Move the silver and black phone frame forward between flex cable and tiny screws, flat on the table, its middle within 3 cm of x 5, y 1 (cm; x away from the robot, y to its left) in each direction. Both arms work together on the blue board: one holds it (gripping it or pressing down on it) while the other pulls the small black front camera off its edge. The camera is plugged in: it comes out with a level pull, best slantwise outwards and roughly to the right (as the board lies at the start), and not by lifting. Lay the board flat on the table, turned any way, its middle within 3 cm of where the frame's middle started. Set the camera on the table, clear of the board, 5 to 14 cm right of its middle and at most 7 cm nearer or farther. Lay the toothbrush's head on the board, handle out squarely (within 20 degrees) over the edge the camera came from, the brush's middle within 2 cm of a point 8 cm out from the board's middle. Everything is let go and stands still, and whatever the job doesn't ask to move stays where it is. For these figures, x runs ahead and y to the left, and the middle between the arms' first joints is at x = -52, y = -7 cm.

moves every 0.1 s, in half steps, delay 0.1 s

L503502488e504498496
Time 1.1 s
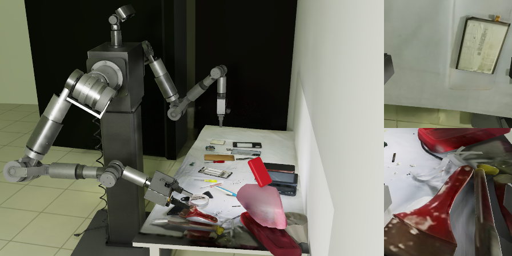C520 R501700587591541490489501401080e351670593 L543695795501600499491499400080e486672807

L513506452498506502500e511494485
L522512403496514502500e521488466
L524516361494520503500e527482449
L518518323494522505500e533476434
L505518298496524504500e536468422
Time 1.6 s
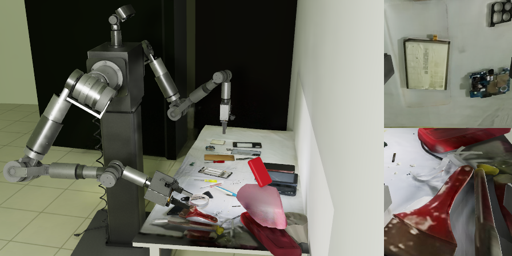C520 R501700587591541490489501401080e351670593 L548699770499600495482495402080e490669798

L488516286498526502500e535460414
L472514288500524502500e533454410
L458512303502522500500e529450411
L450512324506518497500e523448411
L449512352508514495500e518446418
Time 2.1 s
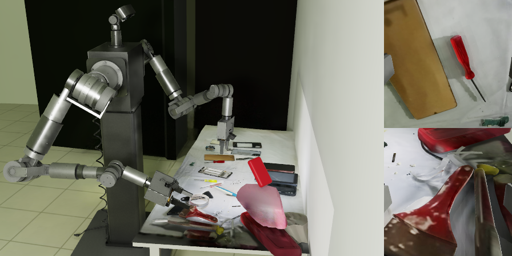C520 R501700587591541490489501401080e351670593 L541704714495600494464492407080e497659776

L453510378507512493500e511450427
L465508411507510493500e506456439
L476506440506506495500e503466455
L487502469504502496500e504478476
L497500492e503492492
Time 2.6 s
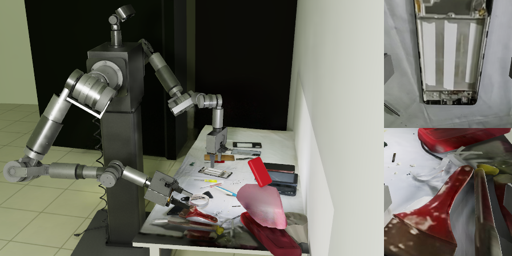C520 R501700587591541490489501401080e351670593 L530707687499600498457498410080e500648760

hold
L503500506
L503500506
L503500506
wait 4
L502518502e498504500
L503554506e491518507
L501560510e489520507
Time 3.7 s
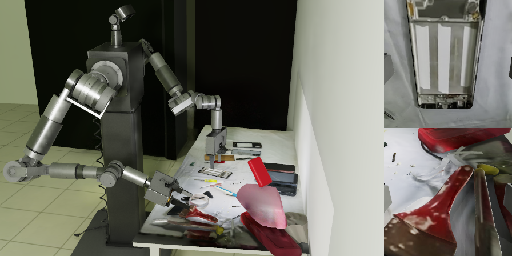C520 R501700587591541490489501401080e351670593 L530708686500600498457499410080e500647759

L497532508e494512505
L498508504
hold
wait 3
L500504498500502500500
L500508498
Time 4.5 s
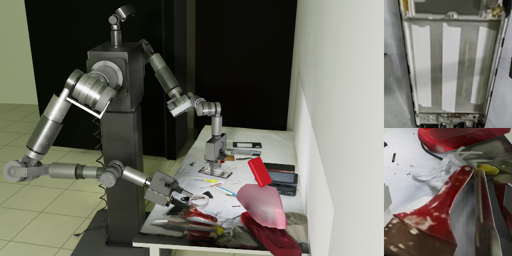C520 R501700587591541490489501401080e351670593 L530716688500600499457499410080e498650761

L500508500
L500506500e485512491
L500504500e483514490
L494506497
L498504498
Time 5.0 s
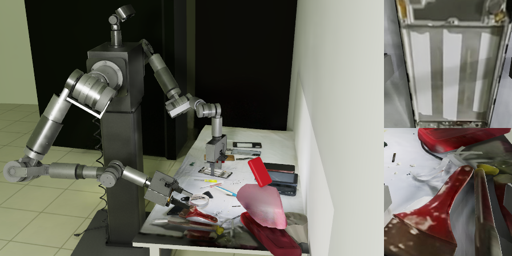C520 R501700587591541490489501401080e351670593 L531717688500600499456499410080e496652760

L500504500
L500502500500502500478
L500500500500500500478
L498500500500500500491
L498500500500500500492
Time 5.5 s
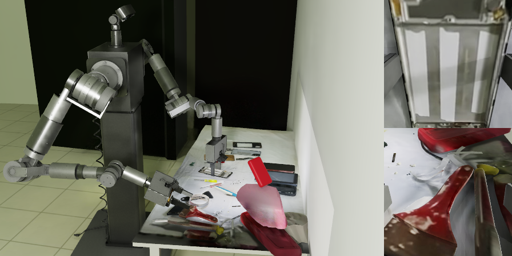C520 R501700587591541490489501401080e351670593 L531718688500600499455499411068e496652760

L500500500500500500492
L500490500
L500480500
L517464508
L532448517
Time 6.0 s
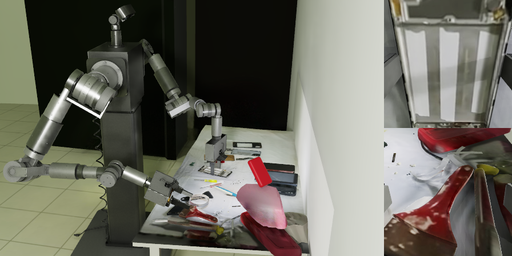C520 R501700587591541490489501401080e351670593 L531716688500600500455500411068e496652760

L523466510
L510490503
hold
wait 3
L515504507502496502490e508490503
L557514528502488502490e529466513
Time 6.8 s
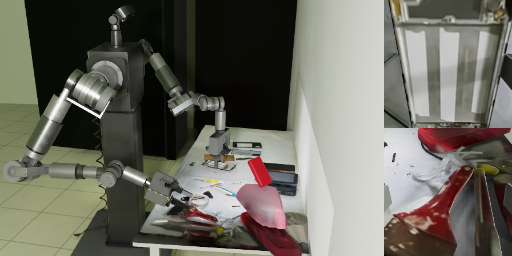C520 R501700587591541490489501401080e351670593 L535710690500600500456500410068e500647761

L606518557502478500490e551442529
L637510580502470498490e560424534
L635496585502468498490e553422531
L597486564502476496490e534444519
L543488530502490496490e515478511
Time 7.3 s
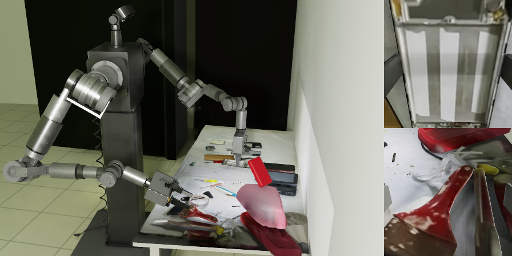C520 R501700587591541490489501401080e351670593 L562713706499600500477499403068e511634767

L509496505
hold
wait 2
L500510502e500502498
L500530500e495506494
L500534500e495506492
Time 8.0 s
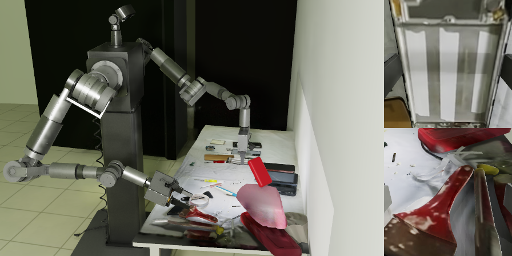C520 R501700587591541490489501401080e351670593 L565714707501600499479500402067e512632768

L498518500e498502496
hold
hold
hold
hold
L500500500500500500514
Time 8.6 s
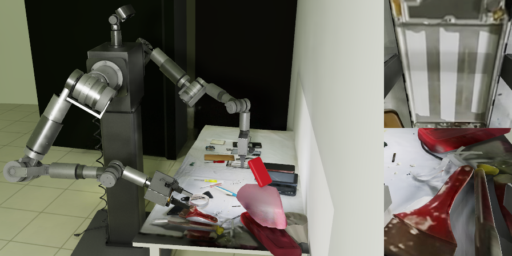C520 R501700587591541490489501401080e351670593 L565717707501600500479500402068e512632767

L500500500498500500513
hold
hold
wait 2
L500484500
L500472500
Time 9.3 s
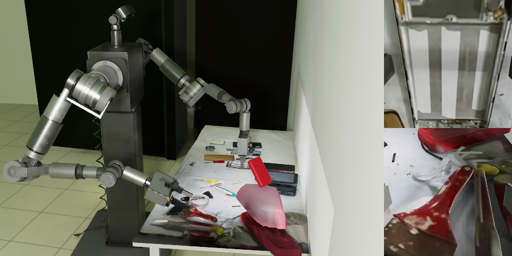C520 R501700587591541490489501401080e351670593 L565717707500600499479499402079e512633768

L486454524
L471438547e501544568
L484466536e494536539
L495498507
hold
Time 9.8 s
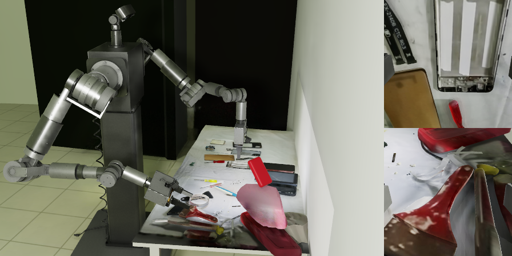C520 R501700587591541490489501401080e351670593 L561706713500600499479499402079e513638777

hold
hold
L498502504e500502502
L494504517500496500500e500510518
L487510533500492500500e498522538
L481514552500492500500e494534559
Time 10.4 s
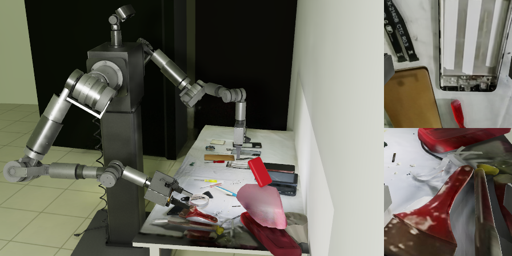C520 R501700587591541490489501401080e351670593 L560707715501600499481499402079e512640781

L471516567498490500500e490542577
L460516579498488500500e483544592
L451516589500488502500e478544599
L442514596500488500500e473540605
L434510597502490500500e467536608
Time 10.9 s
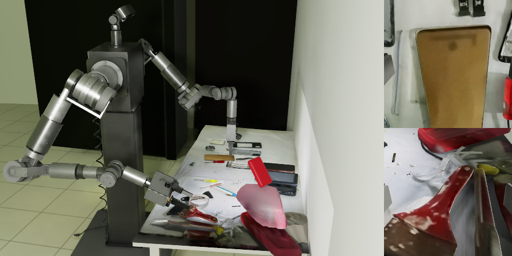C520 R501700587591541490489501401080e351670593 L550710734501600497492497400079e508650801

L428506598502492502500e464528602
L427500590502492502500e462522596
L432498581502492500500e464514584
L440496566e467508572
L453496551502498502500e475504553
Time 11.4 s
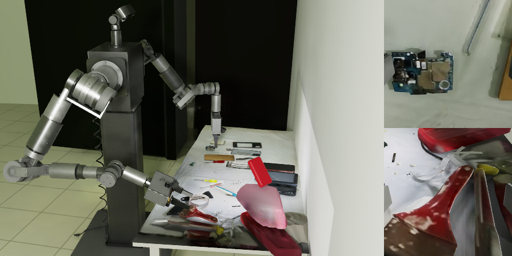C520 R501700587591541490489501401080e351670593 L532709756501600498500498400079e500656825

L473498531e487502528
L489500511e493500513
L498500502
hold
hold
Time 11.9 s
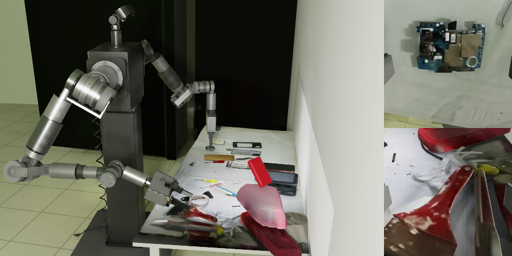C520 R501700587591541490489501401080e351670593 L527709761500600499500499400079e496657831

hold
L498516500e492508501
L498544502e478522502
L494550503e476524502
L492526503e486514501
L498506502
L500500500
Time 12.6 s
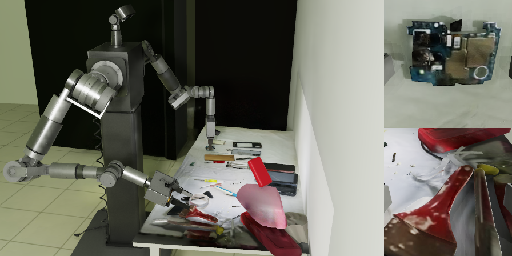C520 R501700587591541490489501401080e351670593 L526716761500600499501499400079e493660832

hold
hold
L502504498500498500492
L502508500500498500492
L500508500e478528484
L498506500e474534479
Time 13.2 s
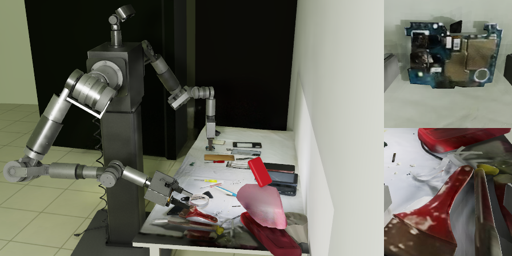C520 R501700587591541490489501401080e351670593 L527717762500600500501500400072e493660831

L493508495
L498506498
L500504500
Le482522484
L500502500500500500484e482520484
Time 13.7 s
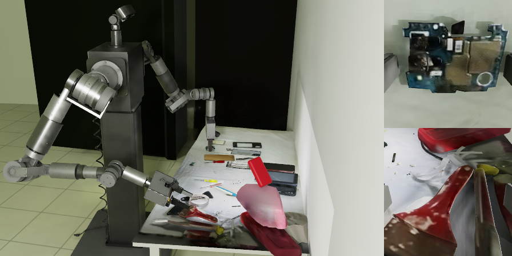C520 R501700587591541490489501401080e351670593 L527718762500600500501500400072e490665828

L495502492498500500484
L498500498500500500493
L498500500500500500493
L500500500500500500493
L500484500
L500468500
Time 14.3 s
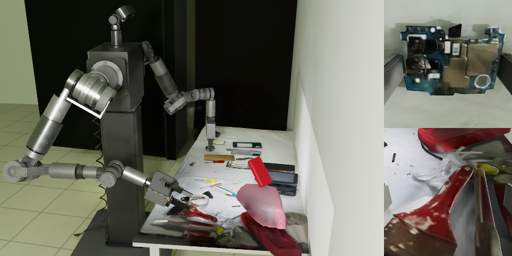C520 R501700587591541490489501401080e351670593 L526718762500600500501500400063e488667826

L503442470
L504422439
L505448453498550498490e534482460
L504484481498596498490e524476504
L502498500500602500490
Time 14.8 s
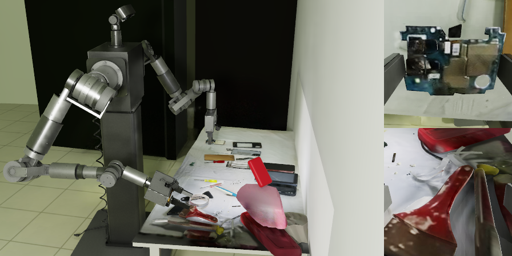C520 R501700587591541490489501401080e351670593 L526706753500600499474499403063e495663819

L503498506500602500490
L505498508502602498490e514478517
L505498506502602498490e507490507
L500500498500602500490
L502500502500602500490
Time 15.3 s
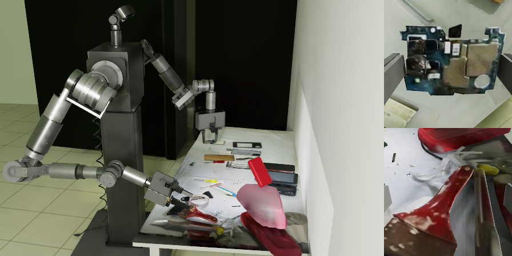C520 R501700587591541490489501401080e351670593 L526706753500600499407499463063e499657824

L505498506502602498490e509486511
L505498506502602498490e502496504
L498500498500554500490
L500500500500506500490
hold
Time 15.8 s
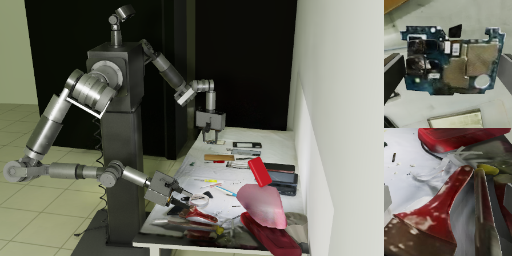C520 R501700587591541490489501401080e351670593 L526706753500600499412500547063e502652826

hold
L503500492500502500490e501500492
L512504463498510500490e508504465
L520510422498518500490e515508426
L523510387498524500490e519508391
L520504359496530500490e518502365
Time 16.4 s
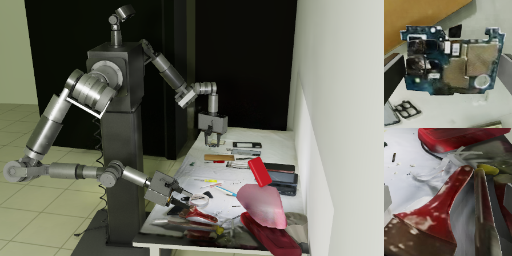C520 R501700587591541490489501401080e351670593 L529708743500600499417500555063e504653815

L512496342496536500490e513494350
L501486335498538500490e506482341
L489478338500536500490e498472343
L481472351500536500490e489464354
L477470374500532500490e483464377
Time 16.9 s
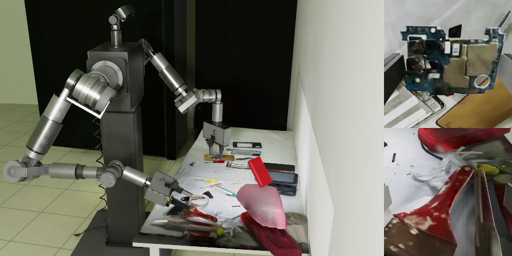C520 R501700587591541490489501401080e351670593 L530706704499600499440501580063e506650779

L478474406500524498490e485468409
L484482441500514498490e488478445
L494492477e496490476
L497496494
hold
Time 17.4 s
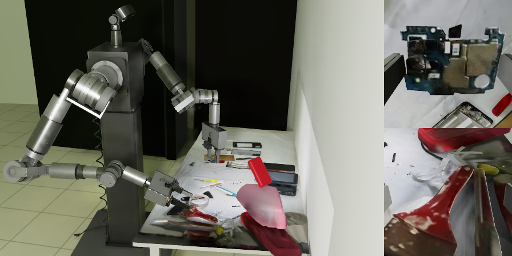C520 R501700587591541490489501401080e352670594 L527702687500600499452501588063e503644761

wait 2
R506508521502496502500e507508507
R525528582504488504500e525524530
R547544660506476503500e550544557
R562538735508462503500e574554579
R568512787508454499500e592554589
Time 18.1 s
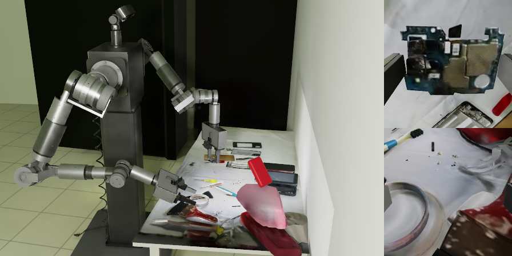C520 R506705604590543500499502400080e356674599 L527701687500600499452501588063e503644761

R564476805505448491500e600548588
R544450789501446488500e595536581
R524442735499456486500e579522564
R511456646499474488500e548512539
R506480556500490496500e522504516
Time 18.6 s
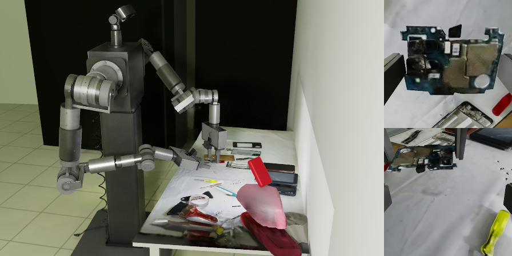C520 R518701680583538542545501411080e379685620 L527701687500600499453501588063e503644761

R503494510
hold
hold
hold
R508506499500500500460
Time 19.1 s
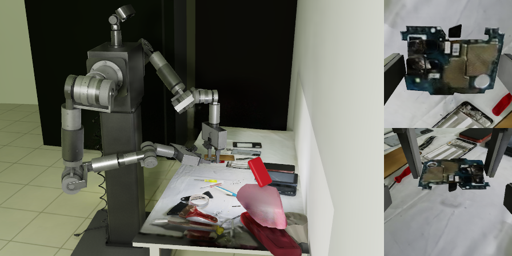C520 R518699684581538544547500412080e382686622 L527701687500600499453501588063e503644761

R516512498500498500460
R516512502500498500460
R517508506500500498472
R513506507500500500488
R511504507
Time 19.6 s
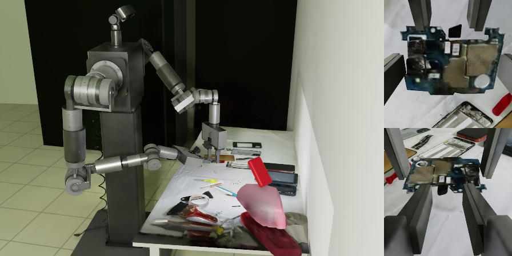C520 R522702684582537544548500412021e385687621 L527701687500600499453501588063e503644761

R511502505
R509502505
R504502504500500500488
R500500502500500500488
hold
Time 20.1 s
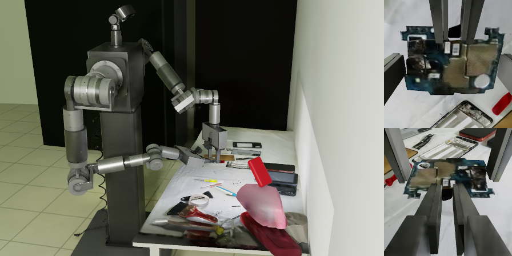C520 R523702686581538545548501412006e387687622 L527702687500600499452501588063e503644762

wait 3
R498500500500500500506
R494500501
R490500501
R486500501
R486502501
R486502501
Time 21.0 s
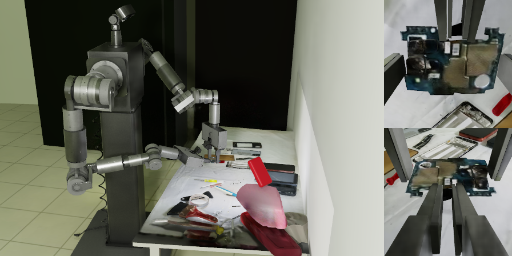C520 R522702686581538544548500412006e386687622 L527702687500600499452501588063e503644762

R486500503
R492500501
R492500501
R492500503
R492502501
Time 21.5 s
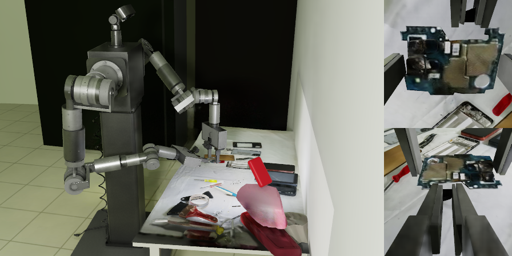C520 R520702686581537544548501412006e384686622 L527701687500600499453501588063e503644761

R492500501
R492500501
R492502501
R494502501
R488494501
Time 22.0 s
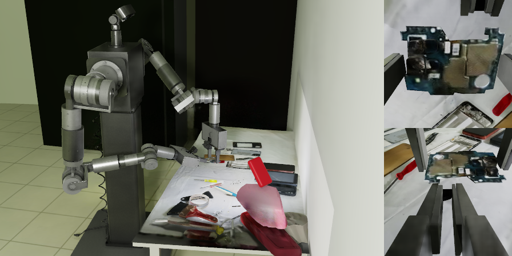C520 R518702686581537544548501412006e382686622 L527701687500600499453501588063e503644761

R482488504
R488492503
R496500500e499502492
Re501502490
hold
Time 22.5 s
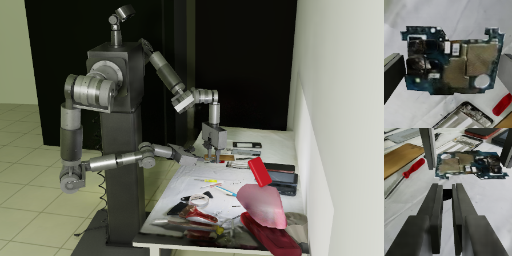C520 R515701687581538544548501412006e379685622 L527701687500600499453501588063e503644761

hold
hold
R499502488496500504500 L500506500
R498504476495500509500 L500510500
R499502474495500509500 L500510500
R499506474493500513500 L500512500e481520490
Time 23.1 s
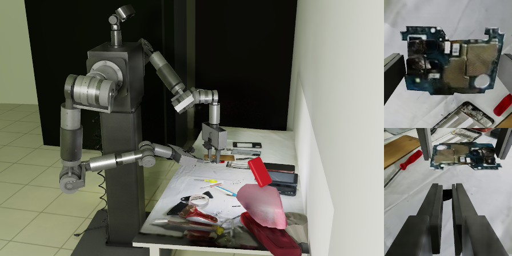C520 R514702685580542544548500412006e379685622 L527702687500600499453501588063e503644761

R501508472491502515500 L500514502e477524488
R503504474491502515500 L492518497
R502502480495500511500 L496514498
R502502480495500511500e526508497 L498512500
R499510474491500515500 L500516500
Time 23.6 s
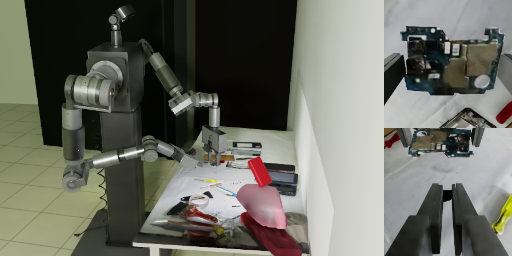C520 R513705678572556540548501413006e384685627 L527706687501600499452501588063e500648760

R503508474491500515500 L500516500e485514491
R504506478493502513500 L500514502e483516492
R502506480493502513500 L496516498
R502508478491500515500e543510488 L498516498
R504508476491500515500e550512481 L498516500
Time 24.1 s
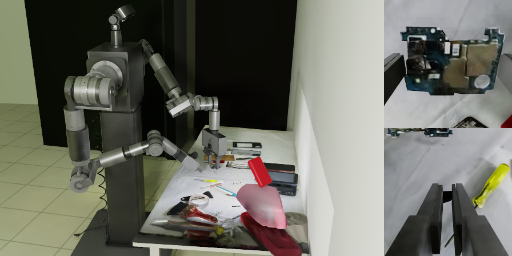C520 R512709671563569535548501412006e392687628 L527710687501600499453501588063e497651760

R505506473491500511500 L498514502
R504508478491500511500 L500514500
R502512478491500515500 L500514500
R504512478492500517500e555506484 L500514500e487510493
R504508481493500513500e548506477 L500510500e487510491
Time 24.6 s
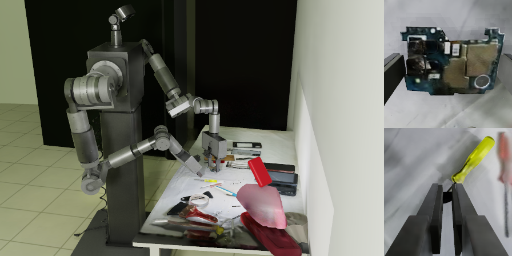C520 R512712665552580529548501412006e403688627 L528713687501600499453501588063e496652760

R506508479491500511500 L496510498
R502516478489500515500 L498512500
R504514481491500513500 L498510502
R505510487497500506500 L498510500
R503508490e507506471 L500510500
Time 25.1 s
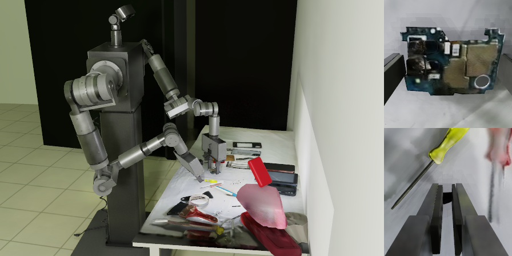C520 R512716660541588523548500412006e414689625 L527716687500600499452501588063e495654759

R501506492500502500514e503506474 L500506500500500502514
R501504492498500498513 L500502500500500500512
hold
hold
hold
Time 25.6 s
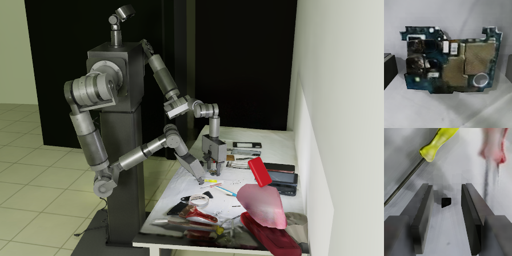C520 R512717659541588523548500412019e415690622 L527718687500600499453501588075e494654759

hold
R500488500 L500488500
R500478500 L500478500
R521468488500512504516 L504468522
R540460476501522510516 L506460544
R559450468503528510500e596480510 L509456565
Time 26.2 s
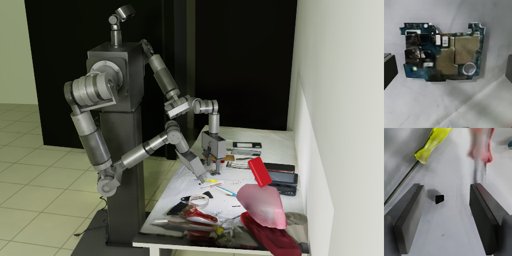C520 R513714657540589521545501411031e418689623 L527714689500600499453501588075e495654760

R572444460503534512500e611474503 L510452579
R578442454501534512500 L513452583
R578438456503534510500 L513452583
R548462477503518506500 L509472549
R518484498e523492492 L505494514
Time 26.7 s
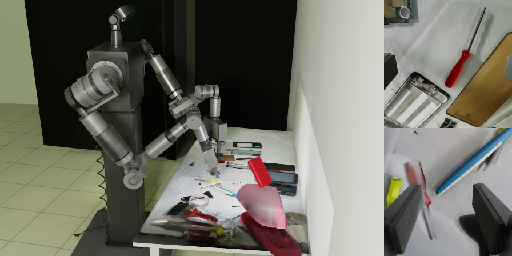C520 R529701645533594511514506401035e445681626 L529701709500600499453501588075e499657775

Re505502489
hold
hold
hold
R505504493500508502500e504498500
R522514480503524508500e521488504
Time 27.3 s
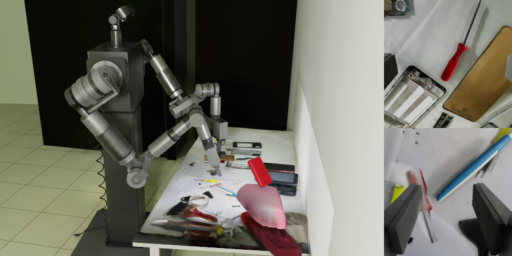C520 R532699645533594511512507401035e449679626 L530700711500600499453501588075e499657777

R541522468506542517500e543474510
R552526460506558523500e562462514
R552526462507564525500e570452515
R545526471507562527500e570446515
R536520482503558528500e568442515
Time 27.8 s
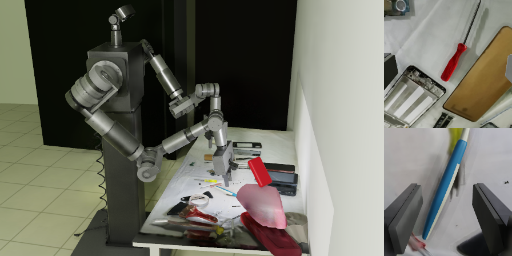C520 R542707635517599503461509408035e461672628 L530700711500600499453501588075e499657777

R523514492500550524500e558446514
R516506500500536518500e543456512
R510502503499520510500e527472505
R506498503500506502500e510490503
R502498502
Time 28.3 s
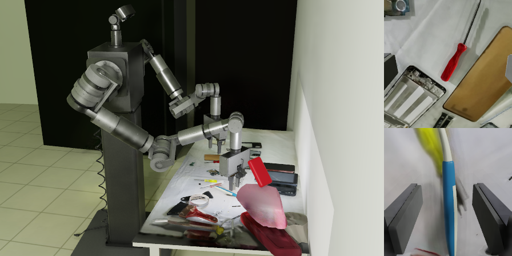C520 R547710633500600500431500428035e472661631 L530700711500600499453501588075e499657777

hold
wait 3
R500510498500498500500
R497518494
R495522494
R498522496500498502500e498512476
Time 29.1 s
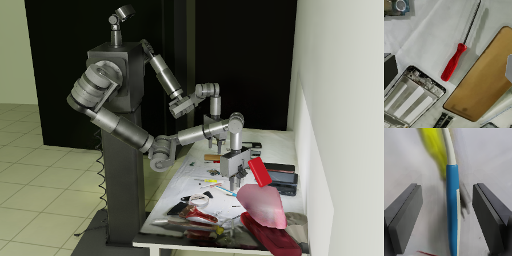C520 R548711633502600500431501427035e472661630 L530700711500600499453501588075e499657777

R498520498e501510472
R499518490
R500516496
R500516500
R498510500500500500472
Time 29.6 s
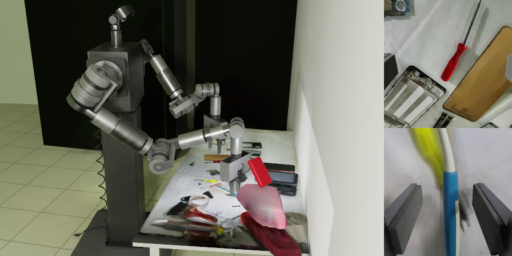C520 R548716632501600500432501427035e472663627 L530700711500600499453501588075e499657777

R498502500500500500472e499504488
R500500500500500500491e501504488
R501502494
R500500498
hold
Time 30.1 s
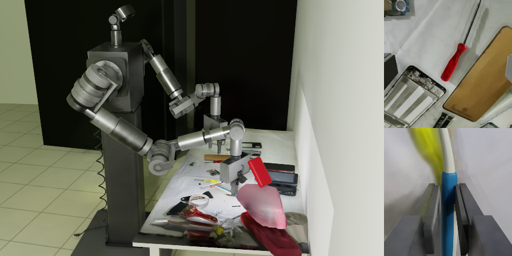C520 R548717633501600501432501427010e471664626 L530700711500600499453501588075e499657777

R500484500
R500468500
R493450525
R487434548
R494458535500452498500e511496485
R501488510500404498500e513504450
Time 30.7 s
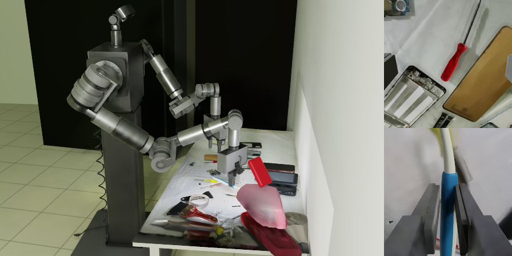C520 R545709637499600500432500427010e472662628 L530700711500600499453501588075e499657777

R503500486498398498500
R503500490498398500500
R501500492498446500500
R501500494498494500500
hold
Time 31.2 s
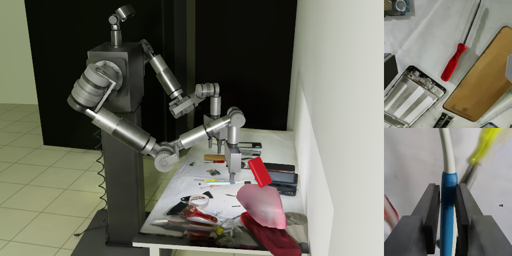C520 R545707639500600501508501400010e475663619 L530700711500600499453501588075e499657777

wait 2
R486504524500492500500e491508509
R447516586498474500500e469524531
R397526649498454500500e445540554
R362528679500444500500e430544565
R358520665502446500500e432536561
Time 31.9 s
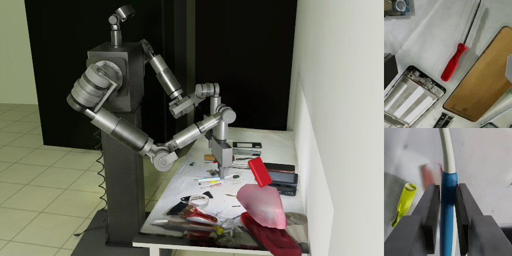C520 R535709655500600499526499403010e470667624 L530700711500600499453501588075e499657777

R399510611502464500500e454522543
R457504547500486500500e482508520
R491502509
hold
hold
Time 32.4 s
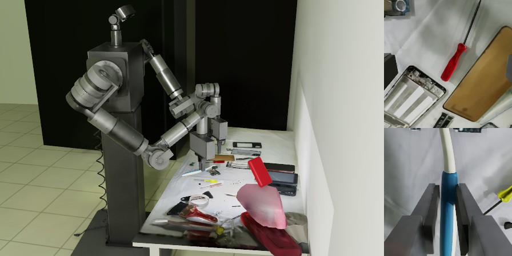C520 R514712679501600500551500414010e460672633 L530700711500600499453501588075e499657777

hold
R500508500e501502492
R500526500e504506479
R500530498e504506476
R499516494e503504486
R500504496
hold
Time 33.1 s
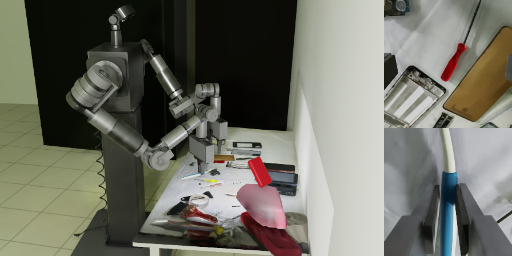C520 R513716680500600501551500414010e461673630 L530700711500600499453501588075e499657777

hold
hold
R500500500500500500521
R500500500500500500521
R500500500500500500506
hold
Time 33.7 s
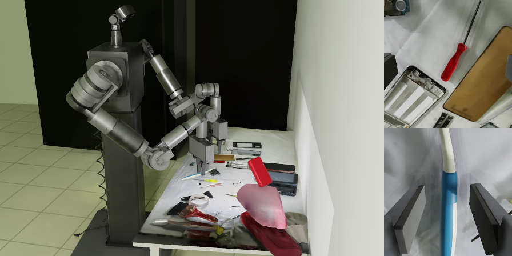C520 R513716680500600500551500414031e461673629 L530700711500600499453501588075e499657777

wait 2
R500490500
R500478500
R498468478
R494462456
R491456435e518502444
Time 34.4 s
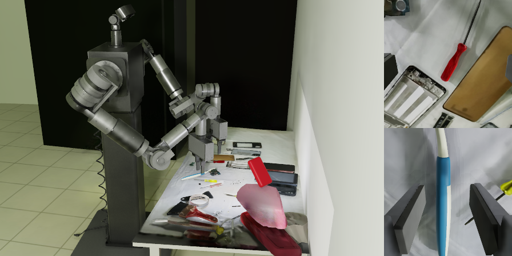C520 R512712676499600500551500414031e462672627 L530700711500600499453501588075e499657777

R490450423e521500431
R495450412
R489450413
R490452419
R490454425
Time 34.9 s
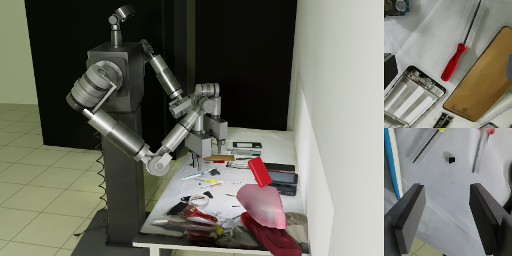C520 R508698656499600500551500414031e466672613 L530700711500600499453501588075e499657777

R497474456
R503494488e508494481
Re505496489
hold
hold
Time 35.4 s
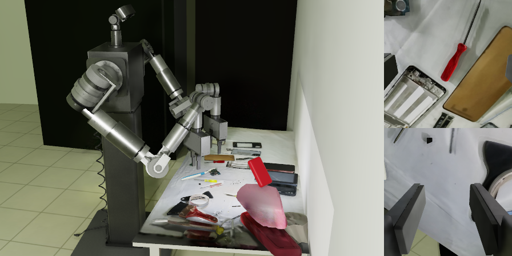C520 R507693648500600500551500414031e467671607 L530700711500600499453501588075e499657777

hold
hold
hold
hold
hold
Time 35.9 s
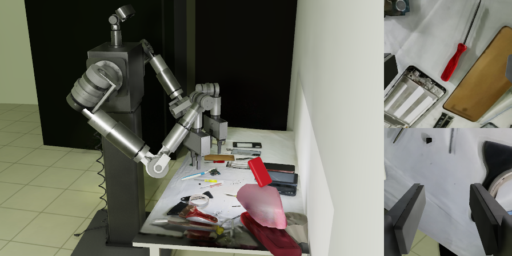C520 R507693648500600500551500414031e467671607 L530700711500600499453501588075e499657777

hold
hold
hold
hold
hold
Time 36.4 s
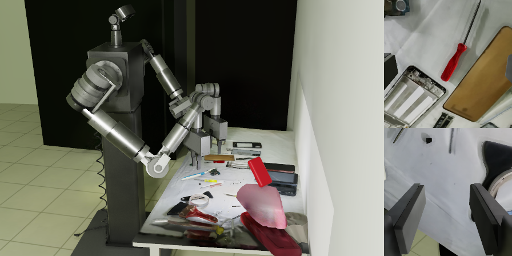C520 R507693648500600500551500414031e467671607 L530700711500600499453501588075e499657777

hold
hold
hold
hold
hold
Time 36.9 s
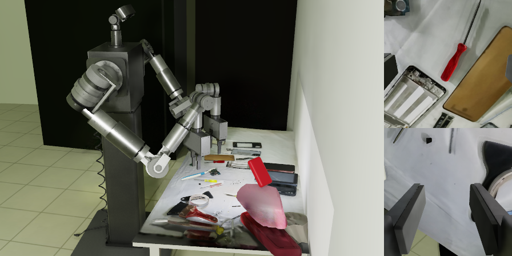C520 R507693648500600500551500414031e467671607 L530700711500600499453501588075e499657777

done
